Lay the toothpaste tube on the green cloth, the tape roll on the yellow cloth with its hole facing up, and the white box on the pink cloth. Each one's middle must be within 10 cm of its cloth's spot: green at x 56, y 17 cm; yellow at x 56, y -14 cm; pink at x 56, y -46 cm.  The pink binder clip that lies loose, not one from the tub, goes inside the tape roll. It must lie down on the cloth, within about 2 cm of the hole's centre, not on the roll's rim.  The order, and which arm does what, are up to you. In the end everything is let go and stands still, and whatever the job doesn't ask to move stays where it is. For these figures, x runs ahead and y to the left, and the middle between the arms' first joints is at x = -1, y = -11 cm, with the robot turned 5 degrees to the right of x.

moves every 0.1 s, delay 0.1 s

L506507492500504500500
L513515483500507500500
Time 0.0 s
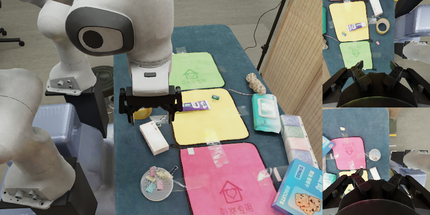C547 R496619351499600498400499495085e378532347 L491616476499600498400499496085e374532473

L525530467500517500500
L536544453500526500500
L543556442500535501494
L546563437499542502494
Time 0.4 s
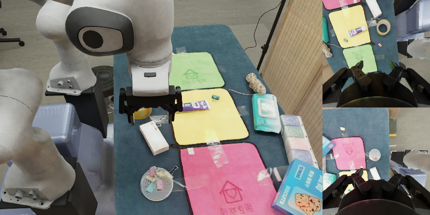C547 R496619351499600498400499495085e378532347 L498623466501600500401501517083e383529474

L547565436499547503494
L550563436499549503500
L553562436499550502500
L554561436499551502500
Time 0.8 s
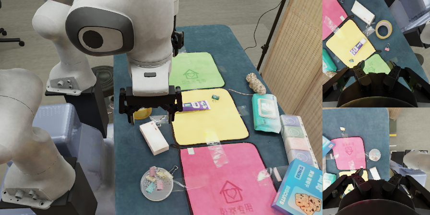C547 R496619351499600498400499495085e378532347 L510640448501600500420501561077e405525473

L553565439500548502495
L551569442500546502495
L542572454500538501495
L534574466500532501500
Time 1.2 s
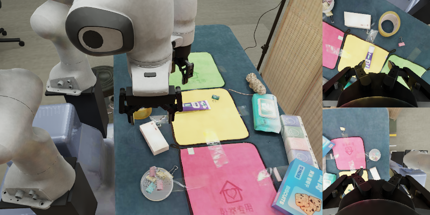C547 R496619351499600498400499495085e378532347 L522657431500600499456501590072e429528466

L523564480501522501500
L515553490501514501500
L511533495500508500500
L508518496500505499500
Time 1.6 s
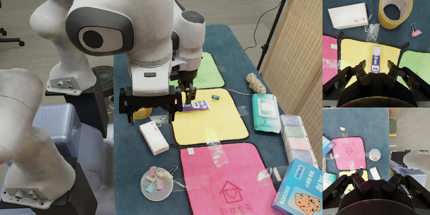C547 R496619351499600498400499495085e378532347 L526673427498600500471499596070e444533461

L507508497500504499500
L506503498
L505503498
L503504499
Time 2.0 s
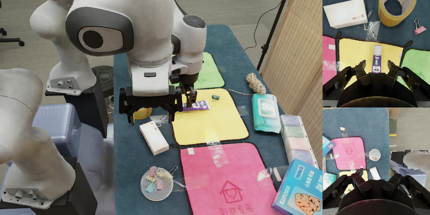C547 R496619351499600498400499495085e378532347 L527674427499600500473500596070e447535460

L502505499
L502505499
L502504499
L501502499
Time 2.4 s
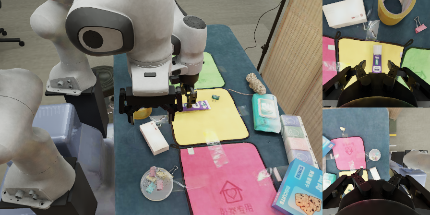C547 R496619351499600498400499495085e378532347 L528675426499600500475500597070e447535460

hold
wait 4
L503510502500501500500
L507521503500503500500
L507529504
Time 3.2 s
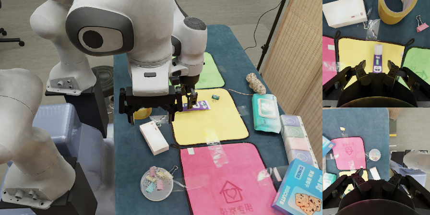C547 R496619351499600498400499495085e378532347 L528676426500600500476500597070e449536459

L506534504
L501530504
L498525504
L498515504
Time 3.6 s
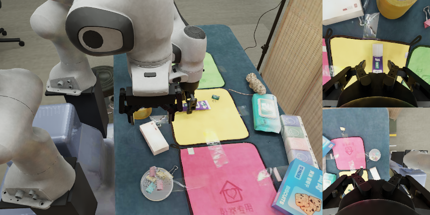C547 R496619351499600498400499495085e378532347 L529684427499600500477500597070e454539458

L499507504
L501502504
L501500504
L501500504500500499460
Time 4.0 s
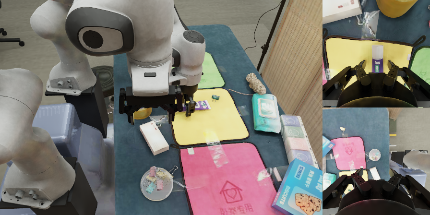C547 R496619351499600498400499495085e378532347 L528687427499600500478500597070e456541458

L501500504500500500460
L500500504500500500460
L499500503500500500460
L499500502500500500460
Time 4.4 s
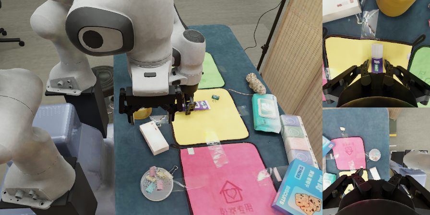C547 R496619351499600498400499495085e378532347 L529687427499600500478500597038e456541458

L498500500500500500462
L498500500500500500469
L498500500500500500470
L498500500500500500470
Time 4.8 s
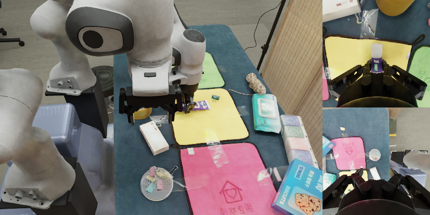C547 R496619351499600498400499495085e378532347 L529687428500600500478500597030e456540458

L498500500
L498500500
L498500500
L498500500
L498500500
L498500500
L498500500
L498500500
L498500500
L498500500
L498500500
L498500500
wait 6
L500486500
L500472500
L502448511
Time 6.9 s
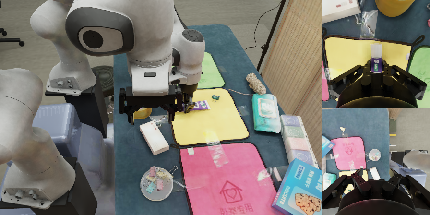C547 R496619351499600498400499495085e378532347 L528686428500600500478500597030e454539459

L505425521
L510428547
L513440571
L513462590
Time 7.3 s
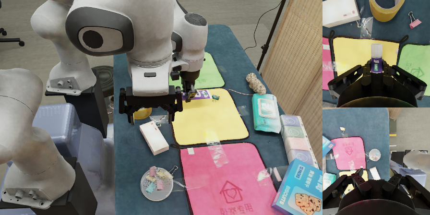C547 R496619351499600498400499495085e378532347 L530670437500600501479499598030e446534463

L512480599
L512490598
L514493594
L516495588
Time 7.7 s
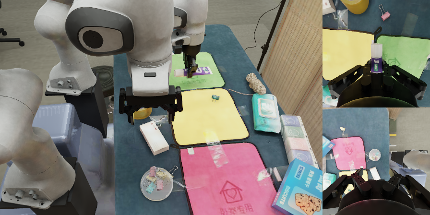C547 R496619351499600498400499495085e378532347 L533667464500600501478499597030e442531470

L518498585
L520509570
L522520557
L522529536
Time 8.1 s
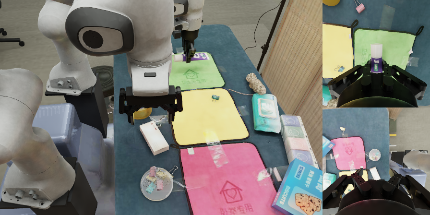C547 R496619351499600498400499495085e378532347 L533669492499600501478499597030e444532476

L523534520
L523532509
L522527504
L521519503
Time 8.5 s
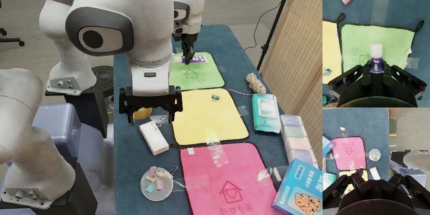C547 R496619351499600498400499495085e378532347 L533679496497600501478498598030e451536479

L521514502499499497490
L521509502499499497490
L520507502499499497490
L520506502499499497490
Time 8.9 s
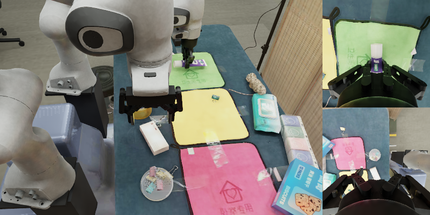C547 R496619351499600498400499495085e378532347 L534683497497600501478498598030e455538479

L520506502499499497490
L520507501498499497490
L519507501498499497490
L519505501498499497490
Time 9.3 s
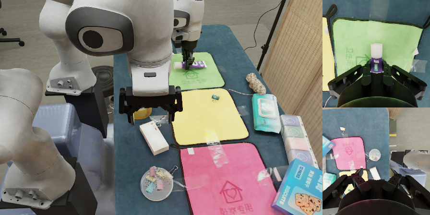C547 R496619351499600498400499495085e378532347 L534685496497600501478498598030e456540479

L519502502499499497490
L519500503499499497490
L519499503499499497490
L519498503499499497531
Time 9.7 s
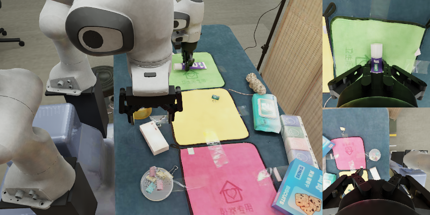C547 R496619351499600498400499495085e378532347 L534686496497600501478498598030e457540479

L519498503499499497531
L517499502499499497531
L511501502499499498523
L505503501499500500514
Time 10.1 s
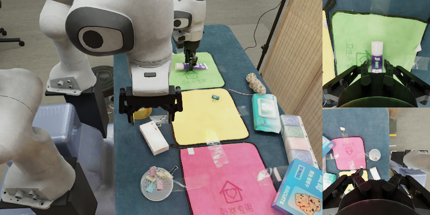C547 R496619351499600498400499495085e378532347 L539685497500600501477499597056e458541480

L500503500499500500505
L498502499
L498500499
L498499499
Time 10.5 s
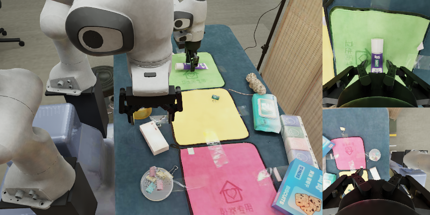C547 R496619351499600498400499495085e378532347 L539686497500600500477500597061e459542480

L498498499
L498498500
L498498500
L498498500
L498498500
L498498500
L498498500
L498498500
L498498500
L498498500
L498499500
L498499500
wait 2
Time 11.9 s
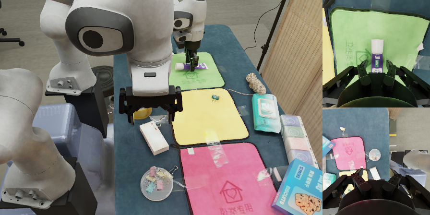C547 R496619351499600498400499495085e378532347 L539686497500600500477500597061e459541480

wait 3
R500507507 L500488500
R500514513500498500500 L500475500
R500528527500495500500 L494452496500498501500
R500542540501493500500 L486434491500496502500
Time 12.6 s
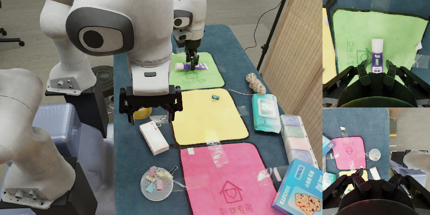C547 R496620353500600498400500493085e379532347 L540682497502600500477501597061e454539480

R500554550501490501500 L464435476500491502500
R499560554501488501500 L445444463501486502500
R499562556500487501500 L427466450501481503500
R500562556501486501500 L416483444501479504500
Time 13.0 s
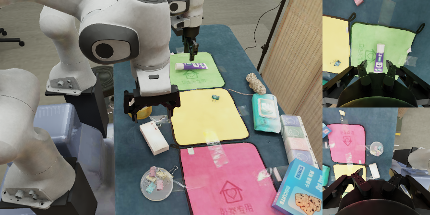C547 R496634367501600499402501480085e386529347 L531665489502600498467502594061e439531477

R500563554501486502500 L413493443501477503500
R501565552501486502500 L414496445502476502500
R501568546501487502500 L419498448503477500500
R501571541501488502500 L422500449503478499500
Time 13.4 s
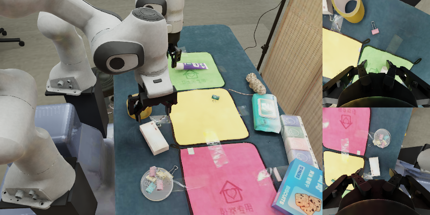C547 R496651382502600499406501466085e401526349 L507665472498600498447501585061e421525473

R500568529501490502500 L435512458503481499495
R500564519501492503500 L448524465502484498495
R500553509501494502500 L469530478501488498500
R501542504500495502500 L484533488500492499500
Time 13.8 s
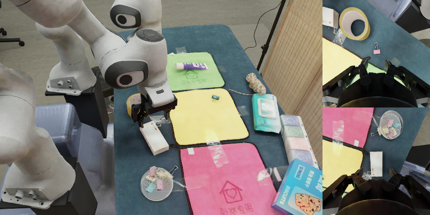C547 R496668389501600500409501459085e418525354 L489670462500600500435500576056e411524471

R502527502500496501500 L496524493500494500500
R503516501 L502516494500496501500
R504508501 L505509494500497501500
R505504500 L506505494
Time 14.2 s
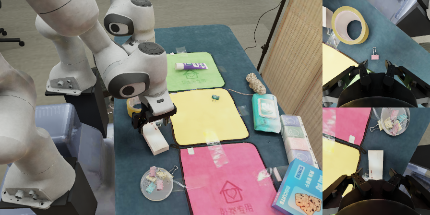C547 R495674390499600500409500458085e427526356 L486675461501600500433500574056e414524470

R504503500 L506503494
R504503500 L506503494
R503504499 L506503494
R502504499 L505503495
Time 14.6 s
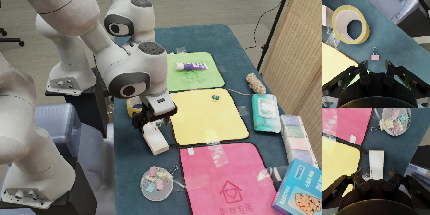C547 R496674390500600500410500457085e427526356 L487675461501600500432501573056e415524470

R501503499 L504503496
L502502498
hold
hold
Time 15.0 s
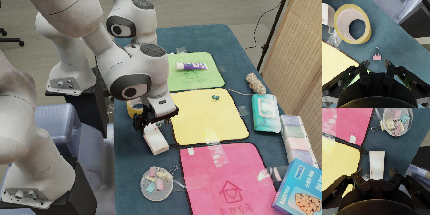C547 R496675390499600500410500456085e429526357 L488676459500600500431500573056e418525470

L499499501
L499498502
L499498502
L499498502
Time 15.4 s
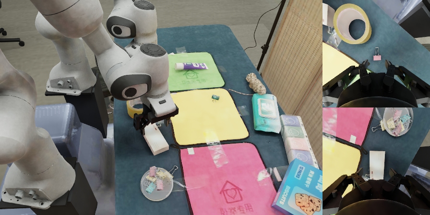C547 R496675390500600500410500456085e430526357 L488676459500600500432500573056e419525470

L499498502
L499498502
L499498502
R501511503500502500500 L501509501500497500500
R502523506 L502520501500495500500
R502533506 L501528501500495500500
R500539505500503501500 L499534501500497501500
R497536502500504501500 L495533502499498502500
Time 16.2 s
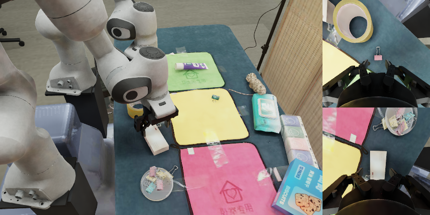C547 R497679390501600500411501455085e433527358 L489679459502600500430501571056e422525470

R495530499500504501500 L492529502
R497520498500504501500 L494520502
R499512499500503501500 L496513502
R501506500500503500500 L498508502
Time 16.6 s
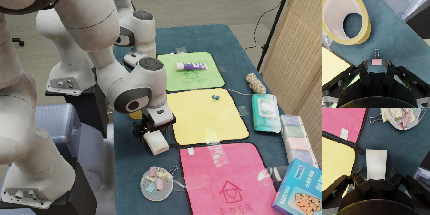C547 R495687390500600501410500456085e442530359 L487686459500600500429500570056e431527469

R502503501 L500505502
R502502501 L500505503
R501502500499503500500 L500505503
R501503500499502500460 L500505502500499501460
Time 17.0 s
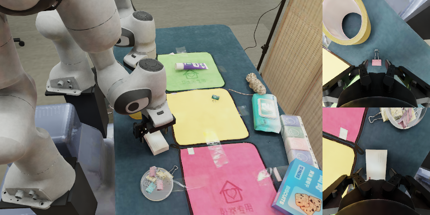C547 R495687390500600501410500457085e443530360 L487686460500600499429501570056e433528469

R500503501499502500460 L500504501500500501460
R500502502500501501460 L500502500500500501460
R499501502500500500460 L502501499500500500460
R500500501500500500460 L502500499500500500467
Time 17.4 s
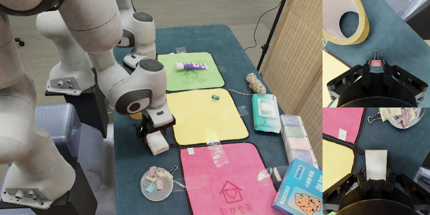C547 R496688390500600500409500458056e443531360 L487687460500600500428500570029e434528470

R499500500500500500460 L502500499500500500471
R498501500500500501460 L501500500500500500471
R498501499500500501460 L501500500500500500471
R498501499500500501460
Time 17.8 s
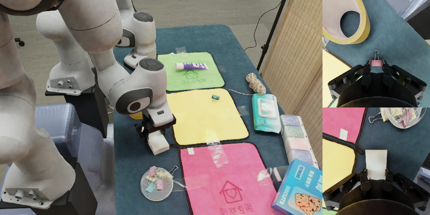C547 R496687391500600500409500458051e443531360 L487687460500600499428500570029e434528470

R498501499500500501460
R498501499
R498501499
R498501499
R498501499
R498501499
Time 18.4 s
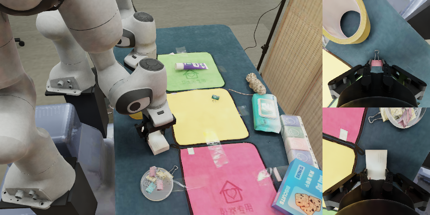C547 R496687391500600500409500459051e443531360 L487687460500600499428500570029e434528470

R498501499
R498501499
R498501499
R498501499
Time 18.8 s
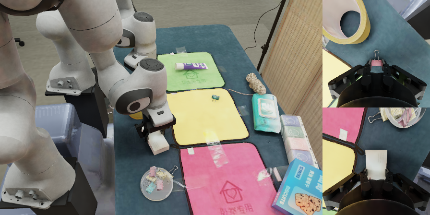C547 R496687391500600500409500459051e443531360 L487687460500600499428500570029e434528470

R498501499
R498501499
R498501499
R498501499
R498501499
R498501499
R498501499
R498501499
R498488499 L499486500
R498474499 L499473500
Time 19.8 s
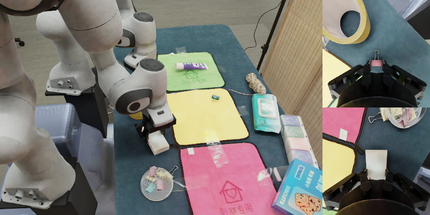C547 R496687391500600500409500458051e443530360 L487687460500600499428500570029e433528470

R505450495 L506449495
R515426490 L513427491
R541423475500500495490 L534429476
R561429460501500493490 L550438463
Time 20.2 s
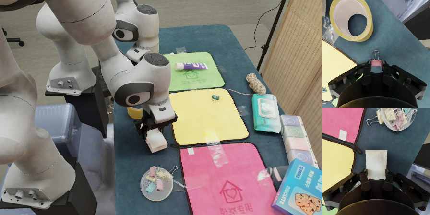C547 R497678389494600500410495458051e435528357 L492675459499600501427499569029e423526469

R573450448501501494490 L561461450
R579470441501501496490 L567482442
R582484440500501497490 L572497440499500503490
R585492441 L575506440499500505490
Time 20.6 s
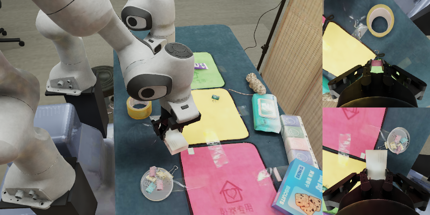C547 R515666373498600501409499459051e432527353 L511663447504600500428503570029e423526468

R588496443 L579510440499500505490
R590497443 L581509440499500505490
R588500445498499498490 L577513442500500504490
R586503446498499498490 L573516444500500504490
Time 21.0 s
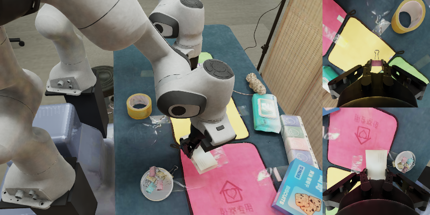C547 R537667357498600502409499459051e446531349 L534665432502600500428502569029e443533465

R572512456497499498490 L557525454500501503490
R559520465497499498490 L544533463500501503490
R542524478497499498490 L527535476
R530523486497499497490 L516532484
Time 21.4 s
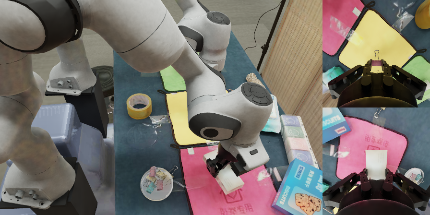C547 R551675346496600503409498459051e460539346 L548673422501600499428501570029e459542462

R524516491497499496490 L509524488
R521509492497499495490 L506516489
R519502492497499495490 L505510489
R519497492497499494490 L504506488
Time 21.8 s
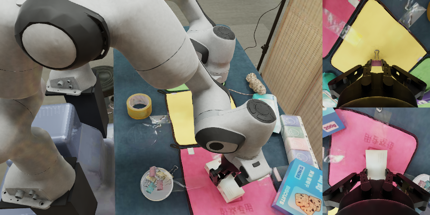C547 R552684346494600503409496458051e467544346 L549682422498600500428498570029e465548461

R519494492497499494490 L504504488
R518493492497500494490 L503503489
R518494492497500494490 L503502489
R518496492497500494490 L503502489
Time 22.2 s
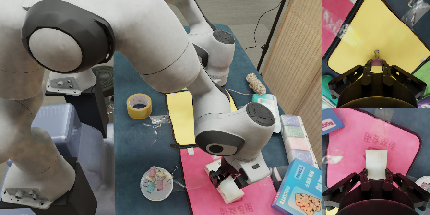C547 R553686346495600503409496458051e468545346 L549685422498600500428498570029e467550460

R517499492497500494490 L504502489
R517501492497500495490 L504503489
R516500492497500495490 L504501489
R516500492497500495490 L503498489
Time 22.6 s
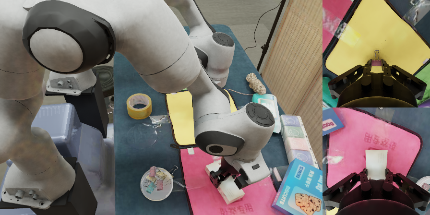C547 R553686346495600503409497458051e468546346 L549686422498600500428498570029e468550460

R516500492497500495490 L503498490
R516500492497500495490 L503498490
R516500492497500495535 L503498490499500498527
R516500492497500495535 L503498490499500498527
R516500492497500495535 L502499491500500499527
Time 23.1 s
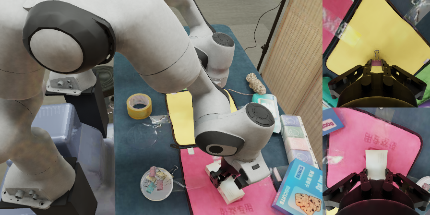C547 R553686345495600503409497458054e469546346 L550686421499600500428499570033e468550460

R516497492497500495527 L501498493500500500519
R517494493497499495519 L501498496500500500510
R515490493497500495511 L501497499
R510490495497500497500 L500498502
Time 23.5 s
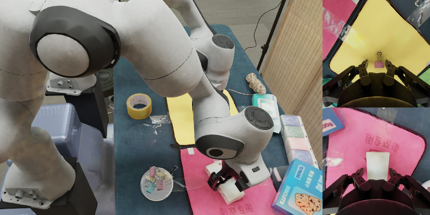C547 R555688344497600502409499458084e470547345 L550686419500600500428500570056e468551459

R505492498 L499499502
R499495501 L498499502
R497497503 L498499500
R496497502 L497499500
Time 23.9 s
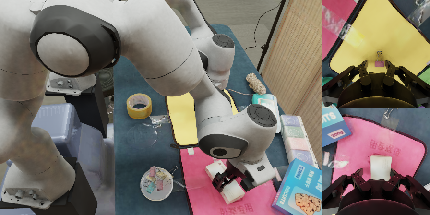C547 R558687343500600500410500457085e470547346 L551686419500600500428500570056e468551459

R496497501 L497499500
R495497500 L497499500
R495497499 L497499500
R495498499 L498499500
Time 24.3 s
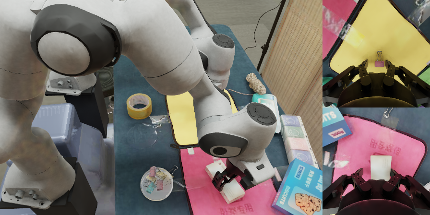C547 R558686344500600500409500458085e470547346 L551686419500600500428500570056e468551459

R495498500 L497499500
R496499500 L498499500
R497500500 L498499500
L498499499
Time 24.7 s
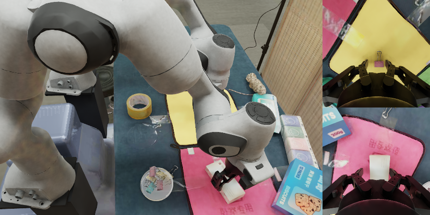C547 R557686344500600500409500458085e470547346 L550686419500600500428500569056e468551459

L499499499
hold
hold
hold
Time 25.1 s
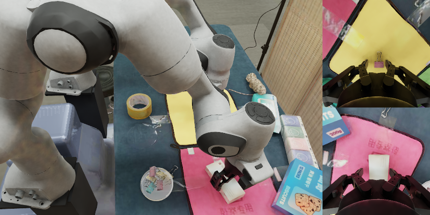C547 R557686344499600500409499458085e469546346 L550686419499600500428500569056e468551459

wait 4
R501493500 L500485501
R501487500 L500473501
R501473500 L496448502
R501462500 L492429503
R499449499 L467430508
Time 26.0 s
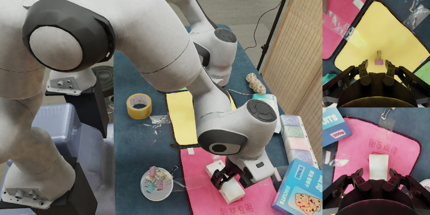C547 R557683344499600500409499458085e467545346 L550679419499600500428499569056e464547460

R496442499 L443439513500501500500
R484442495 L418463519
R473445492 L404482524501501502500
R458456487 L398495527501500502494
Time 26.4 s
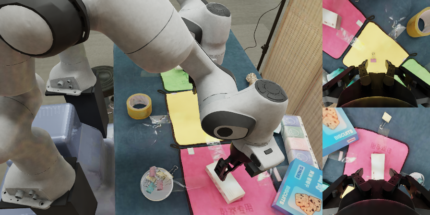C547 R556665343499600499409499459085e457537346 L534661420497600499428498569056e446534463

R448466484 L399499527501500500494
R440476482 L402500526500500498491
R436483481 L405498525500500497495
R438487482501497499500 L406497524500500496494
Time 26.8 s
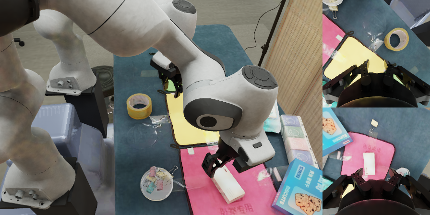C547 R544656339499600499408498460085e445531346 L509661426491600500428493569047e428527464

R442488484501497498500 L408497523500501495500
R451490487501497498500 L417500521499501494500
R459491489501497497500 L425504519499501493500
R469493491501497497500 L449511515499501493500
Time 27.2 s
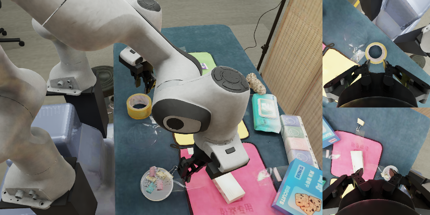C547 R527653334497600500408497461085e430526346 L479662432489599501428491569042e405525467

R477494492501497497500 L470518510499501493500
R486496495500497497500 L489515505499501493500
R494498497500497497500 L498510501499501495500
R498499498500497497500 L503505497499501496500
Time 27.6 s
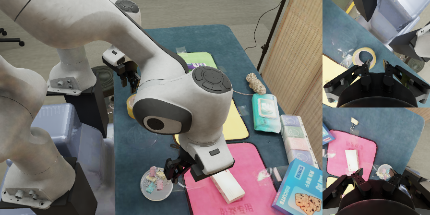C547 R520652332498600500408498461085e424525346 L470666436492600502428493569042e395525470

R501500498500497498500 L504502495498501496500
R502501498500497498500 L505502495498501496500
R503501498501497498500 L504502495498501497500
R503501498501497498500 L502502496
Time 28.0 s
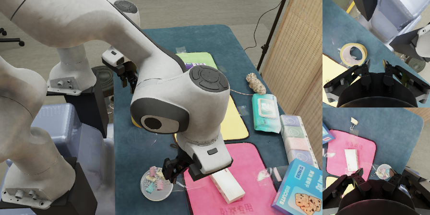C547 R520651332498600500409498460085e423525346 L471666435494600501428495569042e395525470

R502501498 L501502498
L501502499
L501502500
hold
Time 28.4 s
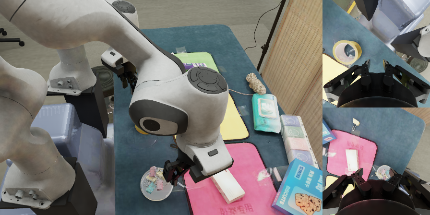C547 R521652331499600499409499458085e423525346 L471666435495600500428497570042e395525470

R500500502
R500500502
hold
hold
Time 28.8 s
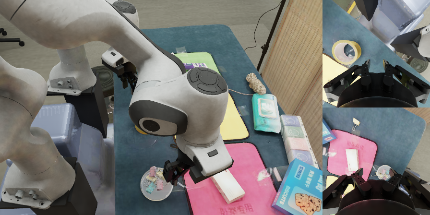C547 R521652331500600500409500458085e423525346 L471667435495600500428496570042e396525470

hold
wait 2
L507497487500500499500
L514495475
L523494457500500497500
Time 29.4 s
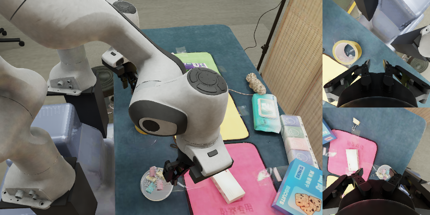C547 R521652331500600500409500458085e423525346 L472666433496600499429498570042e397525469

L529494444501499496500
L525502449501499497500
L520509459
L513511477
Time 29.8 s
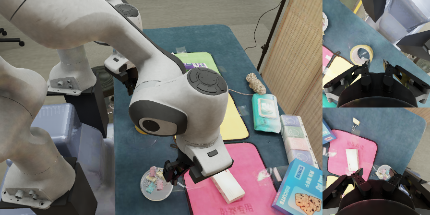C547 R521652331500600500409500458085e423525346 L479664418500600498430502571042e404525466

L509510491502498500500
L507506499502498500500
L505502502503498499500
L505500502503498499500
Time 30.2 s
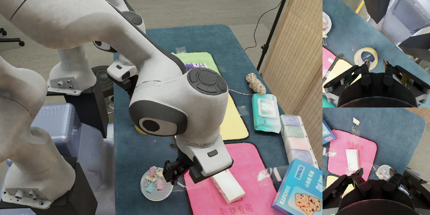C547 R521652331500600500409500458085e423525346 L480667416499600497429501571042e410525464

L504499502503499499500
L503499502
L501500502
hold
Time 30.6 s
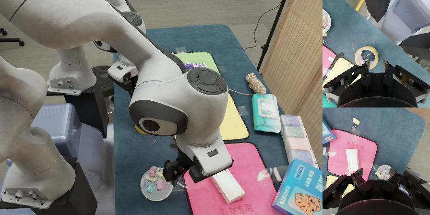C547 R521652332500600500409500458085e423525346 L481667416500600499429501570042e411525463

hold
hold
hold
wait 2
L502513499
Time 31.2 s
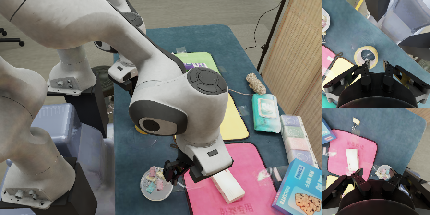C547 R521652332500600500409500458085e423525346 L481667416500600500428500570042e412525463

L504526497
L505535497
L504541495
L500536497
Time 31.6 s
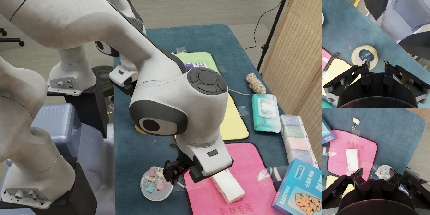C547 R521652332500600500409500458085e423525346 L481673417500600503429498570042e419526461

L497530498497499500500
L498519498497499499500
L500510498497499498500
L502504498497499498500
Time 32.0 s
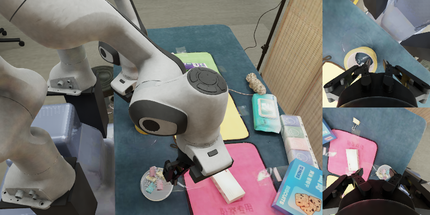C547 R521652332500600500409500458085e423525346 L480680417498600502429497570042e428527460

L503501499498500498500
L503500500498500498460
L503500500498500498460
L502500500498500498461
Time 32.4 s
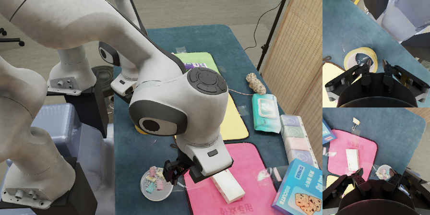C547 R521652332500600500409500458085e423525346 L481681416499600501428498570029e429528460

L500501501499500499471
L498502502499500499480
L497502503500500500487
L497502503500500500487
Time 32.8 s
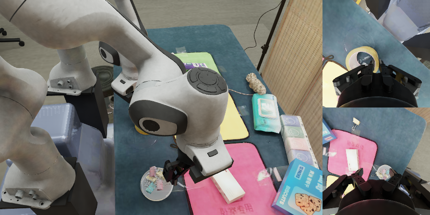C547 R521652332500600500409500458085e423525346 L481680416500600500428500570013e429528460

L497502502500500500487
L497502502
L497502502
L497502502
L497502502
L497502502
L497502502
L497502502
L497502502
L497502502
L497502502
L497502502
L497502502
L497502502
L497502502
L497502502
L497502502
L497502502
L497489502
L497477502
L505454504
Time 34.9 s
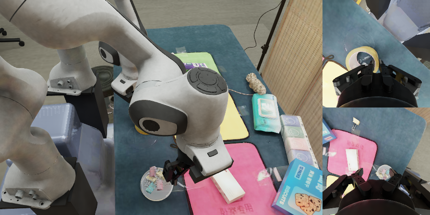C547 R521652332499600500409500458085e423525346 L482680416500600499427501569013e426527460

L512433506
L535433509
L556440510
L572460513
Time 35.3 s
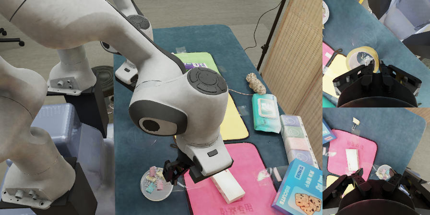C547 R521652332499600500409500458085e423525346 L488668418501600499427501568013e418525462

L581479516501502502490
L586493517501502504490
L588501514501502505490
L587508510500502506490
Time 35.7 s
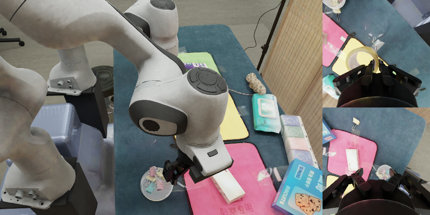C547 R521652332499600500409500458085e423525346 L514659425504600500427503568013e426527464

L586511507500502505490
L570519503500503505490
L555525500500503504490
L533527497501503504490
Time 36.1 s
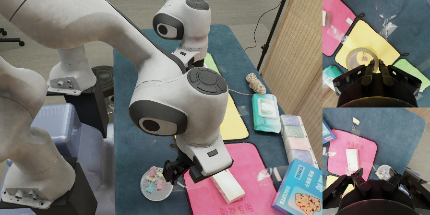C547 R521652332499600500409500458085e423525346 L536664429503600499427503568013e444533466

L518525494501503503490
L510518493501502502490
L507511492
L507503493
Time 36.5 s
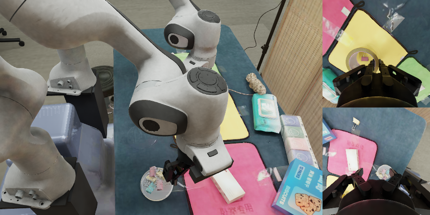C547 R521652332499600500409500458085e423525346 L539673430499600500428500569013e454538466

L507497493
L507494493
L506492493
L505493494
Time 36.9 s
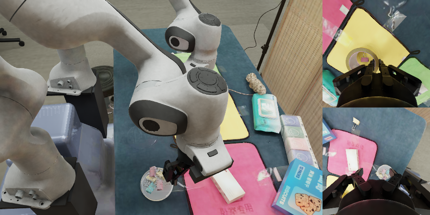C547 R521652332499600500409500458085e423525346 L540674429500600499428500569013e455539465

L502495496
L499498499
L498499502
L497500503
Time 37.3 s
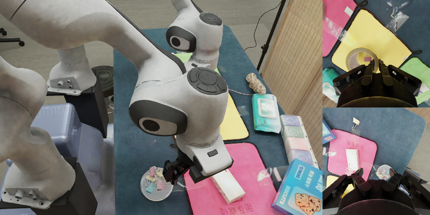C547 R521652332499600500409500458085e423525346 L541673427501600499428501569013e455539465

L497500503
L497500502
L498499501
hold
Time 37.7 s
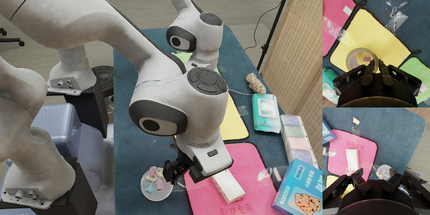C547 R521652332499600500409500458085e423525346 L540673428500600500428500569013e455539465

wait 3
L504502498
L509507497
L508512497
L507518497
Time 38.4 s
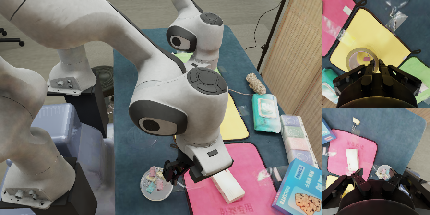C547 R521652332499600500409500458085e423525346 L541673428500600500428500569013e455539465

L505522497
L504522497
L501518498
L499512499
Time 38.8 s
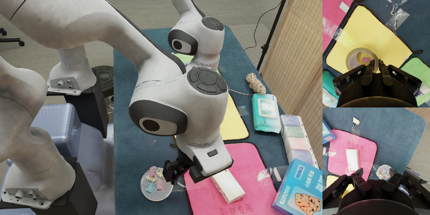C547 R521652332499600500409500458085e423525346 L541677428498600501428498569013e458541464

L500508498
L501506498498500498490
L501505498498500498490
L501505498498500498490
L501505498498500498490
L501505498498500498490
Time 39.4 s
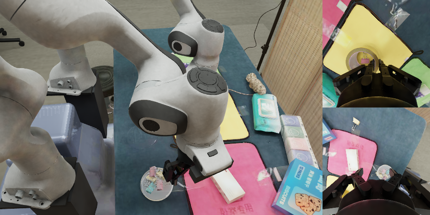C547 R521652332499600500409500458085e423525346 L540678428498600501428497569013e459541464

L501505498
L500505499
L499504500
hold
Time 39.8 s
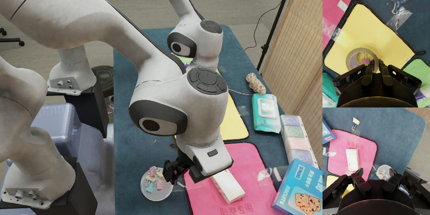C547 R521652332499600500409500458085e423525346 L541679428499600500428499569013e459542464

hold
hold
hold
L500499500500500500525
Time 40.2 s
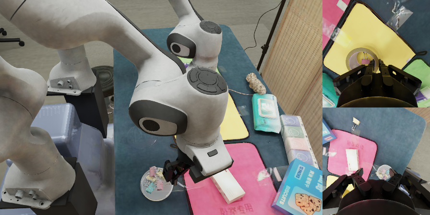C547 R521652332499600500409500458085e423525346 L540680428499600500428500569013e459542464

L500499500500500500525
L500499500500500500525
L500499500500500500515
L500499500500500500507
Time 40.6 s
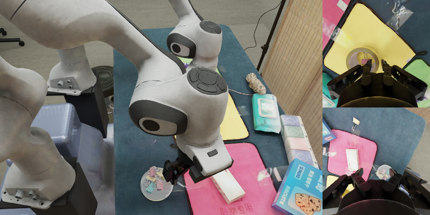C547 R521652332499600500409500458085e423525346 L541680428500600500428500569038e459542464

hold
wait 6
L500487500
L500475500
L503452502
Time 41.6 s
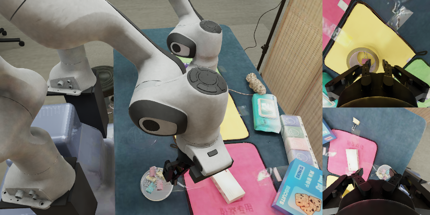C547 R521652332499600500409500458085e423525346 L541678428500600499428501569038e457540465

L503433504
L512430510
L521434515
L524453518
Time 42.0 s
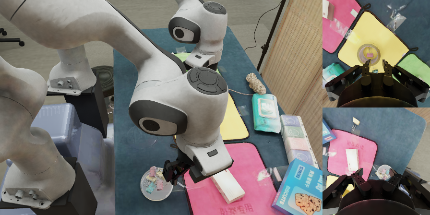C547 R521652332499600500409500458085e423525346 L545659429502600499428502569038e451536465

L523470517501501503500
L514488512500501504500
L506498506500500504500
L502504502500500504500
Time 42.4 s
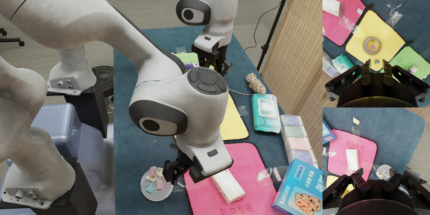C547 R521652332499600500409500458085e423525346 L551650433503600500428503569038e448534467

L500505500500500504500
L500505500500500504500
L501505500500500504500
L502504500500500503500
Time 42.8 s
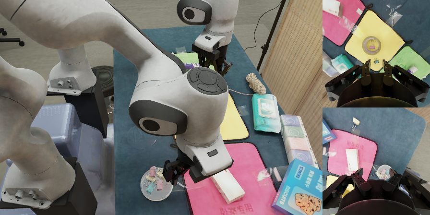C547 R521652332499600500409500458085e423525346 L550651433501600500428501569038e449535467

L503503500
L502501500
hold
hold
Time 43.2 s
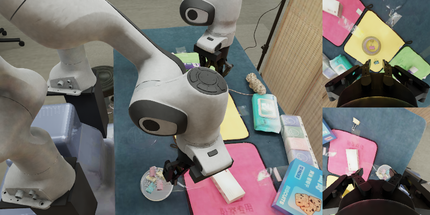C547 R521652332499600500409500458085e423525346 L551652433499600499428500569038e450536467

hold
hold
hold
hold
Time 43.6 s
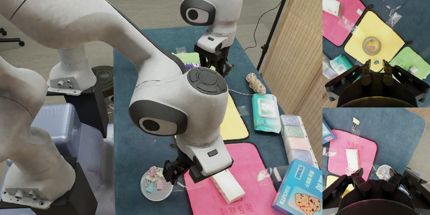C547 R521652332499600500409500458085e423525346 L551652433499600499428500569038e451536467

L499499501
L499499501
hold
hold
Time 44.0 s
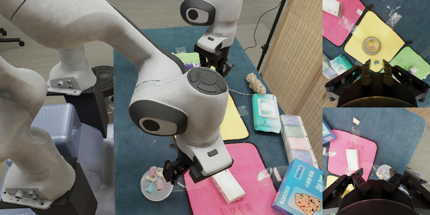C547 R521652332499600500409500458085e423525346 L551652433499600499428500569038e451536467

hold
hold
hold
hold
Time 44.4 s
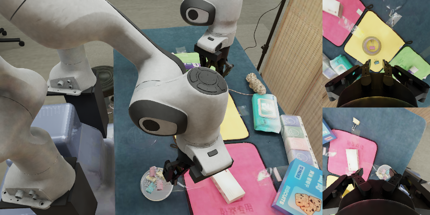C547 R521652332499600500409500458085e423525346 L551652433499600499428500569038e451536467

hold
hold
L499500501
L499500501
L498501501
done
